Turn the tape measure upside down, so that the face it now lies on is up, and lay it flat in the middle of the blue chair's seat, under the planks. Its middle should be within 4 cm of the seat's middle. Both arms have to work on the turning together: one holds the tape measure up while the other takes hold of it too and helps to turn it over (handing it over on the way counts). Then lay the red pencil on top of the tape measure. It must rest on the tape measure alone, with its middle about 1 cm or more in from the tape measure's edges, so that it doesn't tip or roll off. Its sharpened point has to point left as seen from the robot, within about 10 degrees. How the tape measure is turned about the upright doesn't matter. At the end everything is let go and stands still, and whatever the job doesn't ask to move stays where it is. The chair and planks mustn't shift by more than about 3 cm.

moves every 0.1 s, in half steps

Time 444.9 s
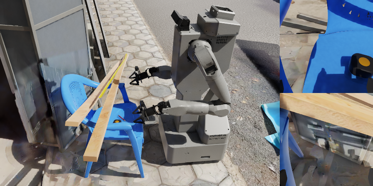C534 R481790724407536491491500600089e639780734 L491789599407535491491500600090e648781622

L482518516499506494500
L462530532495512487500
L465522526495512489500
L461512522495512493500
L459524526493512489500
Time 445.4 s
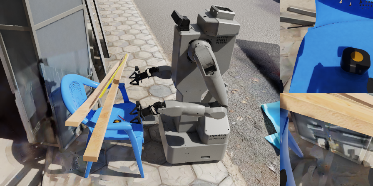C534 R481790724407536491491500600089e639780734 L485796606410543497499503600090e641784618

L452540539494516483500
L461520530495512491500
L462516520493510491500
L463526524493512487500
L461530530495514487500
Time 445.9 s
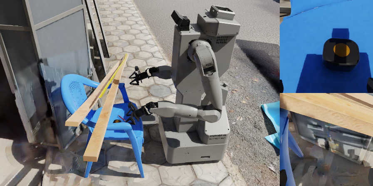C534 R481790724407536491491500600089e639780734 L476806615417555506511506599090e630787613

L461514522497510494500
L473508511496506496500
L479508510496506496500
L483508510496506496500
L485508510496506496500
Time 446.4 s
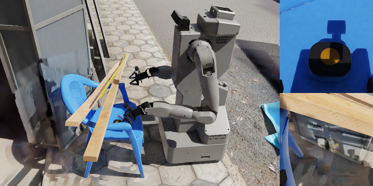C534 R481790724407536491491500600089e639780734 L471810619420559509516506598090e622788610

L485502504
L487500505498504500500
L489504505498504498500
L489504507498504498500
L487500505498504498500
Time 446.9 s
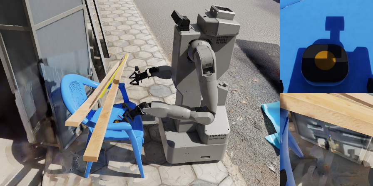C534 R481790724407536491491500600089e639780734 L468812621422562511519507598090e619789609

L492496501
L494494497
L498496496
L498496498
L498496498
L498496498
L484514498496496502500
L472530501496494500500
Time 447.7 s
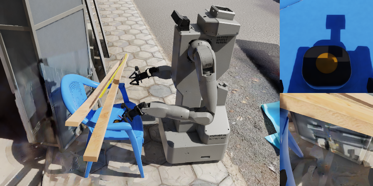C534 R481790724407536491491500600089e639780734 L466814620423563509519509598090e617789608

L470536503496494500500
L477520510
L481514506
L484514502
L484514500
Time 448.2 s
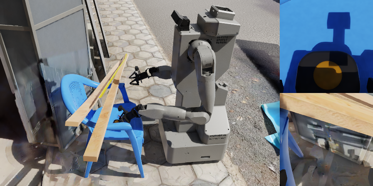C534 R481790724407536491491500600089e639780734 L462819620423563508518510598090e612790611

L488514503
L489512505
L489510505
L489510505
L490508503
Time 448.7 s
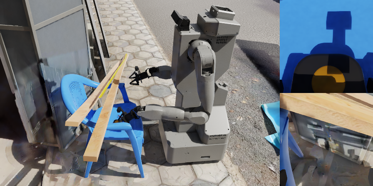C534 R481790724407536491491500600089e639780734 L459823620423563507518510598090e610790611

L494504503
L496500504
L498498504
L498498504
L500498504
L500498504
L500500504
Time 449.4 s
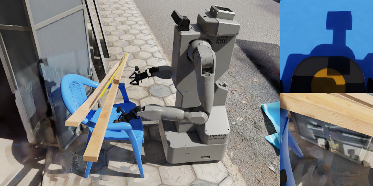C534 R481790724407536491491500600089e639780734 L459823621422563507517510598090e610790612

hold
hold
hold
hold
L500500500500498500460
L500500500500498500460
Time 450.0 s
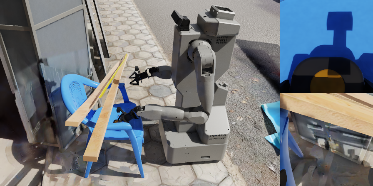C534 R481790724407536491491500600089e639780734 L459823621422562507517510598072e610790612

L500500502500500498460
L500500500500500498460
L500500498500500500460
L500500498500500500460
R509500489490496499500 L506470501502506504490
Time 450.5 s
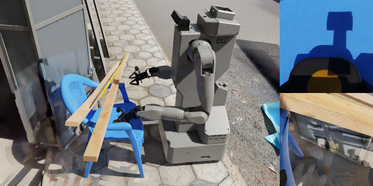C534 R481790724407536490490501599089e640780734 L459823621423563507517510598068e610790611

R516500480480490498500 L514442503503512508490
R527504471472486495500 L523422508504520517490
R531504469468484495500 L531424511504524523490
R523502476480490496500e516490518 L523452507502518516490
R522504478480490496500e516490522 L527470509503518514490
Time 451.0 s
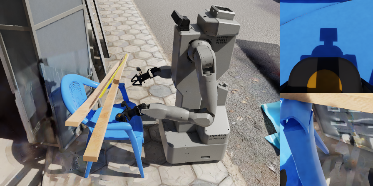C534 R486791717411535473480524595089e644778734 L465809624418553522531509595068e618788602

R527500469472484495500 L530468517506524519490
R532500461464482494500 L536460522507530525490
R530504465466484494500 L539466516506528523490
R528506461465482492500 L539472516506528521490
R528508463465482492500e507494513 L536468520506528523490
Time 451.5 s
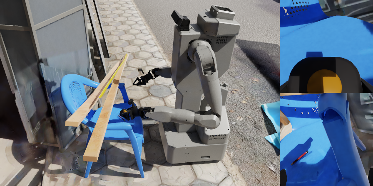C534 R493789707418526449467552579089e646776736 L473803631418536545552510585068e626785592

R526508465465484492500e504496515 L534466518506526523490
R526508465467482492500 L534468518506526523490
R524506462466482494500 L534470518508526523490
R522506460466482494500 L534470518508526521490
R520506460467482492500 L535474516506526519490
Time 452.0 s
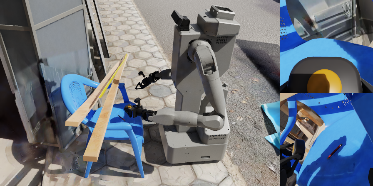C534 R499790698429511431460575553089e646776737 L482796636427518565568516572068e630781585

R518504462465482492500 L533472516506526521490
R514502461464482494500 L532472518506524521490
R514504461466482494500 L532472518506524519490
R512504459466482494500 L532472518506524519490
R512502459464482494500 L530472517508524519490
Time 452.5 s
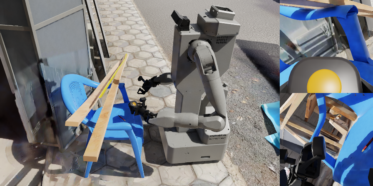C534 R503790688440493420458587524089e643778736 L490791640439505579578524558068e630779580

R510502461464482494500e475512511 L526472517508522519490
R510502461464482494500e472512515 L524470517506522521490
R510504461466482494500 L527470515506522519490
R506504464466482494500 L525470513506522519490
R504502462466482494500 L523472512506520519490
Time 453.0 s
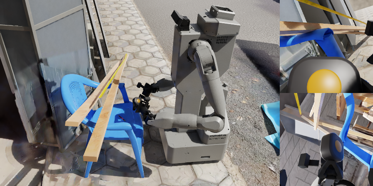C534 R507791678453467418462591485089e636781736 L498785645459491591584535541068e627778576

R504500458466482494500e461516508 L521472514506518517490
R504500460464482494500e459516512 L523472514506518517490
R506504462466480494500 L523474512506518517490
R499506468468482495500 L517476508506516515490
R500500466468484495500 L513478507507514511490
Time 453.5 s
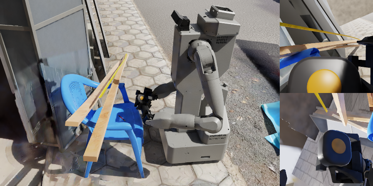C534 R509791669463446424470584455089e628784736 L504781649474484595585543530068e624778574

R501500474478490496500e464510516 L506484505503508508490
R500500478482492496500e465508524 L502486500501504506490
R501504486486490499500 L502488500502504504490
R495504493486492499500 L504488500504504504490e499506514
R497500488486492499500 L502488500504502504490e500508518
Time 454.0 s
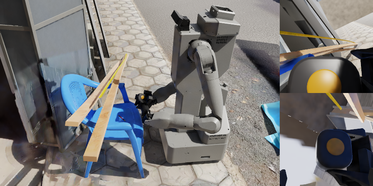C534 R510791663468433433478574437089e621787737 L506780649481483597585547525068e622778573

R501500486490494499500e474504519 L500488502
R499502488490496499500e471504523 L502488504506500503490
R499502490492494499500 L504488502504502504490
R494504495490494499500 L504488502504504504490
R497500494492496499500 L502490502e498508518
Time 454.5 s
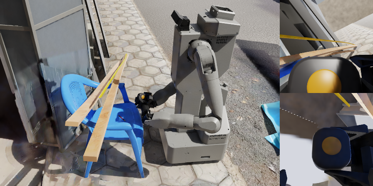C534 R510790660470428437482569430089e616787739 L507779650483481597584548524068e622779575

R499500494e484502516 L498488500e500508518
Re488500519 L496490502
L498492502
R495502508 L498494502
L498494500
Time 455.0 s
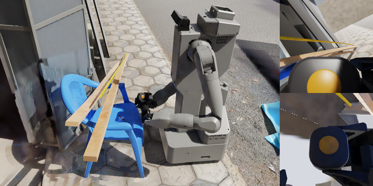C534 R510790659470427439484567428089e614788741 L507779650483481597584548524068e622780577

L500494500
L500496502
hold
hold
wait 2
R496484485
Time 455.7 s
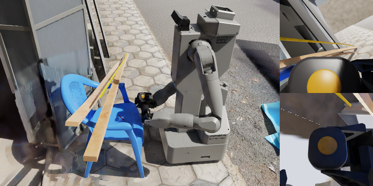C534 R510791659470427438483568429089e614788740 L507778650483480597584548524068e622780577

R491468471
R483450456
R477434449e484506480
R479440455e479504490
R483452466
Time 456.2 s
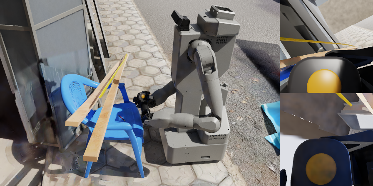C534 R507780649470427438484568428089e612788737 L507778650483480597584548525068e622780577

R489476489
R496492498
hold
hold
R502500498500500500460
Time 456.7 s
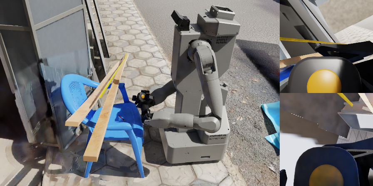C534 R506777648471427438483568429082e610789736 L507778650483480597584548525068e622780577

R502500498498500500460
R500500498500500500460
R500502500500500498460
R500500500500500500460
R500500498500500500460
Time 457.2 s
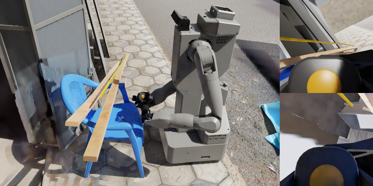C534 R506777648471427438483568428061e611789736 L507778650483480597584548525068e622780577

hold
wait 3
L500498500500500500523
L500500500500500500523
L500500500500500500521
R502498504 L500506500
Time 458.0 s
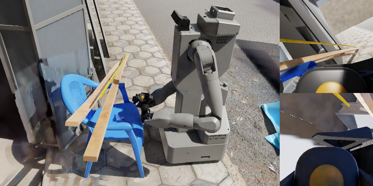C534 R506779647470429437484569430061e611789736 L507777650483479596584548526090e622780577

R502494504 L502506500
R500496502 L502504500
L502504500
L505510470
L510514441
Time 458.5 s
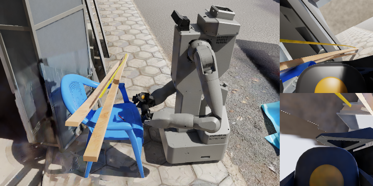C534 R506779647470428437484568429061e611789736 L507777648483478596583549526090e623779576

L507514449
Re488500519 L507528450491496491500e524490486
Re486500523 L510532447487492487500e531488489
L510526461491494487500
R493504507510502503490 L506528485488492483500
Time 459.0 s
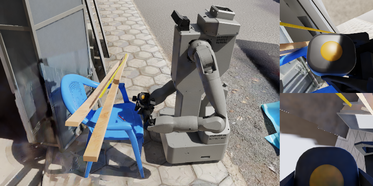C534 R505778647471428437483569430061e609789739 L508783635477487596585545527090e628776572

R493506507520504504490 L494528499482486478500
R493508509529506509490 L493526505478484476500
R492510517533508510490 L496528504478484476500
R490512519537508510490 L491526505478484476500
R492510517535508512490e496490556 L486524503478484478500
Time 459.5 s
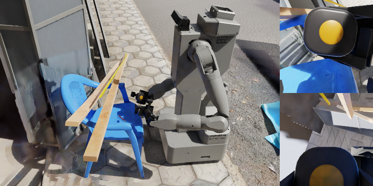C534 R502781650471446421474584452061e609787747 L504790636463511592589531532090e632775571

R492510515535506512490 L481522504478486478500
R490510515535506512490 L477522504480486478500
R490508519535508512490 L475522505480486478500
R492508517535508512490 L471520505480486480500
R492508515535508512490 L469516505480486480500
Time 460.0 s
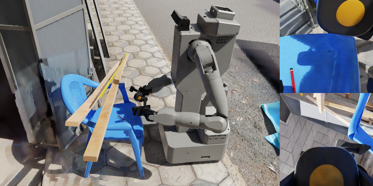C534 R499784654470471409462591484061e608785758 L498796637456535583590519540090e629775571

R492510515535508510490 L468516503482486480500
R492508517535508512490 L468516503482486482500
R492506517535506512490 L466516502482486482500
R490506515535506512490 L466514502482488482500
R490506515533506512490e498492522 L463512504484488482500
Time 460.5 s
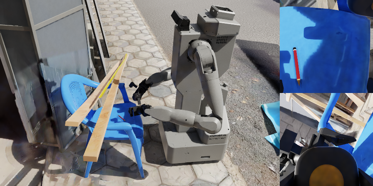C534 R496787659465500406453587517061e607782766 L491802637455556570587510548090e620777571

R491504513533506512490e498492520 L464512502484486484500
R491504513533508512490 L464516502484486484500
R495504512533506512490 L467516505486488482500
R493506513535506510490 L465514504486488482500
R491506513535506510490 L464510502486490484500
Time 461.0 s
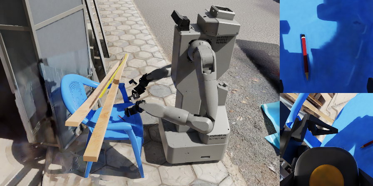C534 R493790663458524412448573544061e606781770 L484806637458571557583505556090e610779573

R491502511533506512490 L466510502485490486500
R489502511533506514490 L468512501485490486500
R491504511533506512490 L470512503487490487500
R489504511533504512490 L470512503487490487500e451508525
R489502511533504512490 L472510503487490487500e467530579
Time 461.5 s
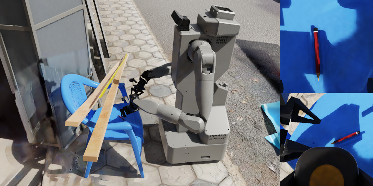C534 R490792667450545426446550567061e603780772 L477810637463582543578502563090e598780575

R487502513535506514490 L473510507489492487500
R487502513535506514490 L478512516494490485500e486546651
R487504513535506512490e459492522 L486518519496492485500e488536635
R489504511531506511490e455490523 L490516517495492487500e486524609
R491498507519502508490 L494510515499494492500e493516582
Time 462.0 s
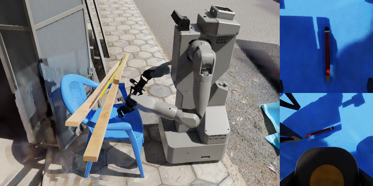C534 R487795671442561447446520582061e595779775 L471812637468589533574501567090e593788600

R489498509517504508490 L496504516
R489502509521506508490 L501506510500498496500
R489502507523504508490e458490518 L496508498496498496500e494504536
R494500501519502508490e451486525 L496506498e493506548
R487498509519502508490 L493500509500498498500
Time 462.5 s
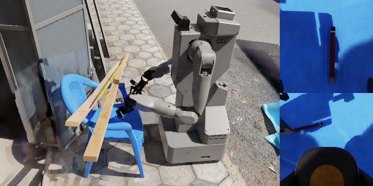C534 R487796672438566458447505585061e590778776 L470813636470590531572501569090e592789609

R482496518515506508490 L500502516
R496498502e485494508 L501502508e498502516
R503502492e491494511 Le501502514
hold
R498500504 L504500504
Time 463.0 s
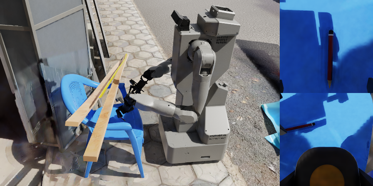C534 R485795673436567463449498586061e587778777 L470813637470590531572500570090e591789611

R495500506 L504500504
hold
hold
hold
hold
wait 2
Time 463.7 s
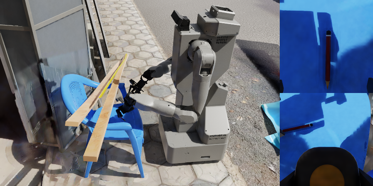C534 R484795674435567464450497586061e586778778 L470813638470590531572500569090e591789612

L497512506500500500460
L495524510500502500460
L493536513500502500471e500502560
L492538515500502498491e501502570
L494532521
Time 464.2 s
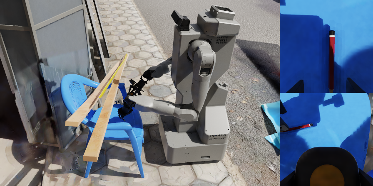C534 R484795674435567464450497586061e586778778 L469819638471591530573501568045e591789619

L495524526
L493518513
L493514505e498498534
L494512503e498498536
L495510510
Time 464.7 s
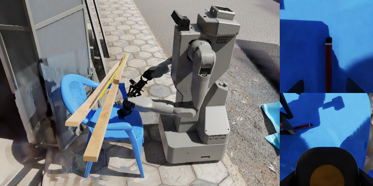C534 R484796674435567464450497586061e586778778 L468824641471591531573500568045e591789626

L497510514
L495510506
L494508503
L494506503
L496504504
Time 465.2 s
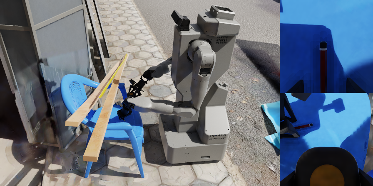C534 R484796674435567464450497586061e586778778 L468826642472591532574499568045e591789628

L498502504
hold
L496500502
L496500502
L496500502
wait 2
L498502502500500502460
L500502502500500500460
L500500498500500500469
L500498496500500500490
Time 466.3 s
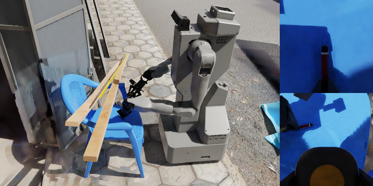C534 R484796674435567464450497586061e586777778 L467826643471590531573500568007e591789628

L502498498500500500495
L502498500500500500495
L502500500502500500495
L506476499500502500495
L512452497
Re477484524 L521440476497510508495
Re471480529 L531446457495518512495
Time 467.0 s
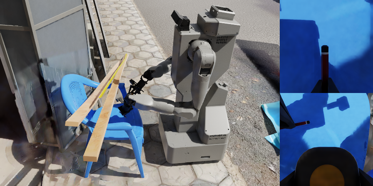C534 R485796674435567464450498586061e585777779 L470817643471589534577501563007e592789625

R496496504 L528472461495512508495
R491494507 L531490457493512507495e533504469
R505502494e476484522 L536486460495520512495
R497516468e462494502 L543482456497524514495
R477522453 L544488448495522512495
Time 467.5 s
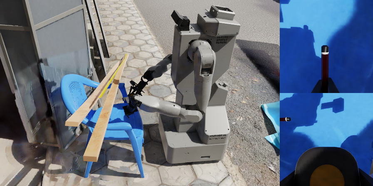C534 R484797671436567463448498586061e579775781 L478812633468588536586511549007e601790615

R455520447 L536494449493516509495
R463522436 L530494465495514508495e533494437
R469522432e455514451 L525492472495514508495e527492436
R469526434e453510453 L521492468493514507495
R462524438 L520492466495512508495
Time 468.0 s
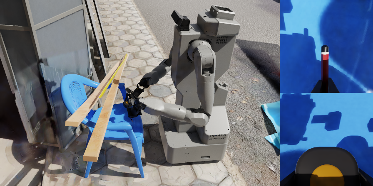C534 R476805657436567464449497586061e570780767 L485810625468587537591517537007e608789603

R460520441 L519492474497510508495
R462524440 L518494478497510506495e523490456
R462530442 L516496480497508506494e519490454
R462534446 L513494473495508506494
R456536455 L510494481496506504494
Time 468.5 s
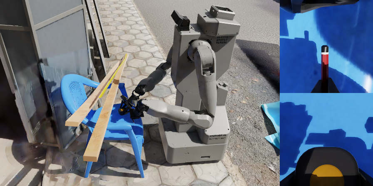C534 R467813643435567464449497586061e562782754 L489809621467586538593522530007e613787595

R454534463e455492469 L509496489498504502494
R459530473e458490475 L505496492500504504494
R462522482 L505498492e508492477
R475510491 L503500492e505492474
R483510490 L501498488
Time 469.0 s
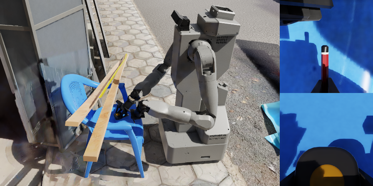C534 R459820638435567464450497586061e556781748 L491808619467586539593523527007e615786591

R485512488 L501496494498502502494
R483514490 L502496498
R487510493 L502498496
R486506495 L502498496
R486506495 L500498496
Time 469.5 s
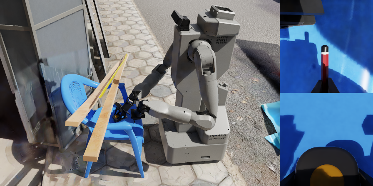C534 R457823636435567464449497586061e554781745 L491808618467586539593524527007e615785590

R488506495 Le502494482
R494506497 L500498496500502502494e504494478
R498510502 L501498490
R500510504 L500498496
R500508504
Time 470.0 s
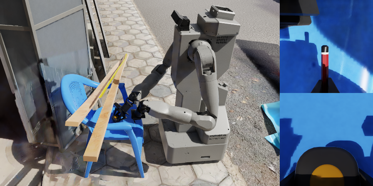C534 R456823635434566464449497586061e553781744 L492808618467586539594524526007e615785587

R500506502
R500504502
R498502504
hold
hold
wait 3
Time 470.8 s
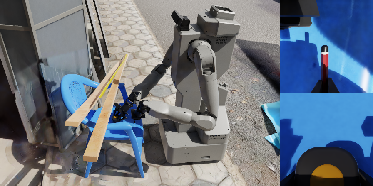C534 R455823635434566464450497586061e553781744 L492808618467586539593524526007e615785587

R502500500500500500530
R500500500500500500530
R500502502500500500527
R502502502500500500508
hold
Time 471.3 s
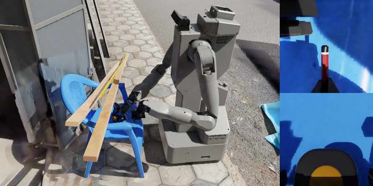C534 R455823635434566464450497587088e553781744 L492808618467586539593524526007e615785587

R502504500
hold
R517478510
R534454520
R533466516
R533480530
R542484545
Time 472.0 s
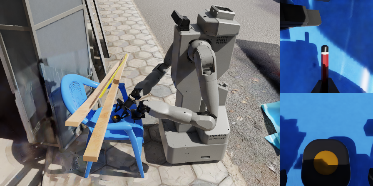C534 R461815639433565463450497587088e557781750 L492808618467586539593524526007e615785587

R552478556
R534492542
R532492542 L485502508498506504494
R537482548 L468504519497510506494e467500490
R546474557 L455506525497512506494
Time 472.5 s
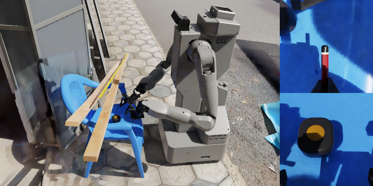C534 R471809650433565463450498586088e564780762 L489809621467586540594526521007e613785587

R533494546 L465498510498508504494
R530488541 L456500515497510506494
R534472544e517482552 L445504526497514508494
R539454548e522478561 L432508537497516510494
R526474541 L449498525499510508494
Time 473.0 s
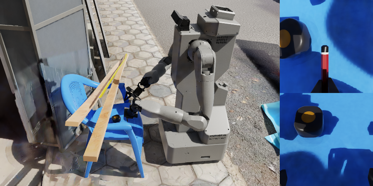C534 R478803659434565463450498586088e568777773 L479811625467585541594531511007e602785587

R526476539 L449498525499510508494
R528472537 L449504529497512508494
R535466532 L446508531497512506494
R525476533 L453498527499510506494
R518482524 L466496519499508506494
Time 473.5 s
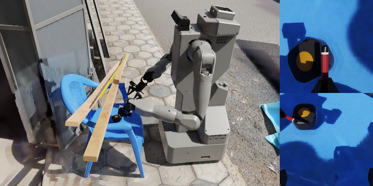C534 R484795668433565464450497587088e573773782 L467811632466583543593537501007e591785589

R514488518 L474500513498506504494
R514490516 L477500512498506502494
R510488515 L480502516
R511490513 L480498514500504502494
R509492511 L483498510
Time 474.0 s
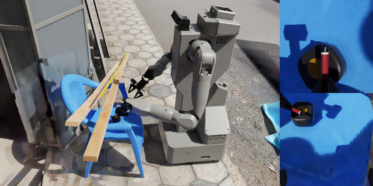C534 R486792672433565464450497587088e575771786 L463812634466584544592538498007e587784590

R509492511e496488518 L485500510500504504494
R509494511e496486520 L485500510
R503492510 L487500511
R502494504 L491500509
L495498506
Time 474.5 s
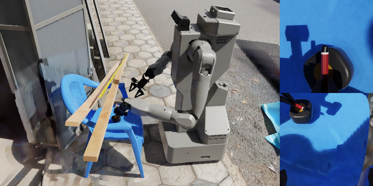C534 R488791674434566464450497587088e575769788 L461812635466583544592540496007e585784591

L498500504e495498493
L498500504
hold
hold
hold
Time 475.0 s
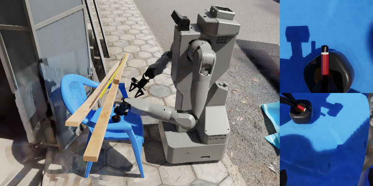C534 R488791674434566464450497587088e575769788 L460812637466583544592540496007e584784591

hold
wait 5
L494506503
L489512507
L487512509502502500494
L489510513
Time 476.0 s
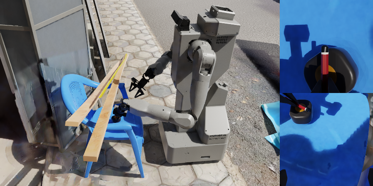C534 R488791674434566464450497587088e575769788 L459814636466583544592539496007e583784591

L491506511
L495506510
L499508508
L499510508
L501512508
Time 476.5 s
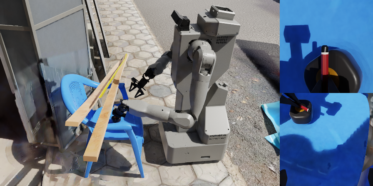C534 R488791674434566464450497587088e575769788 L457816636466583544592540496007e582784591

L501508508
L501504508
L501500508
L501500508
L499500506
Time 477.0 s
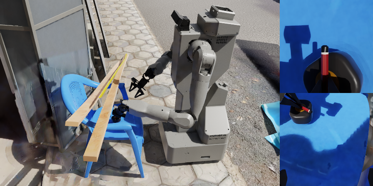C534 R488791674434566464450497587088e575769788 L457817637466583545592540496007e582784592

hold
hold
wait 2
L500500500500500500516
L500500500500500500516
L500500500500500500514
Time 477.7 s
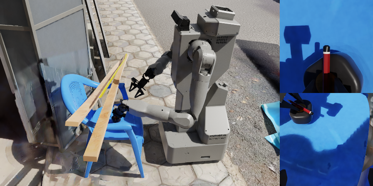C534 R488791674434566464450497587088e575769788 L457817637466583545592540496021e582784592

hold
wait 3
L505490494
L509482489
L516466480
L519458470
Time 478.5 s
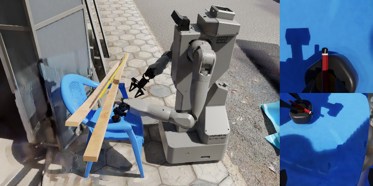C534 R488791674434566464450497587088e575769788 L459812637466582546591540494022e584784591

L542448462
L568444465
L554470480
L525498489
L505506494
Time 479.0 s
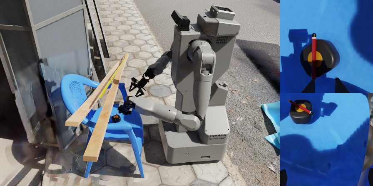C534 R488791674434566464450497587088e575769788 L468804631466582545591540495022e591783585

hold
hold
hold
hold
hold
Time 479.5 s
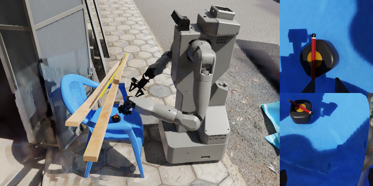C534 R488791674434566464450497587088e575769788 L468804631466582545591540495022e591783585

hold
hold
hold
hold
hold
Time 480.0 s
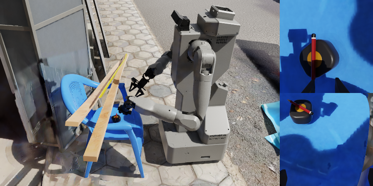C534 R488791674434566464450497587088e575769788 L468804631466583545591540495022e591783585

hold
hold
hold
hold
hold
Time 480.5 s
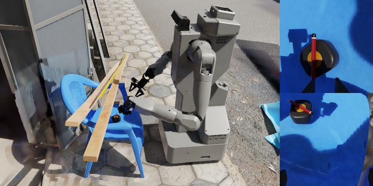C534 R488791674434566464450497587088e575769788 L468804631466583545591540495022e591783585

done
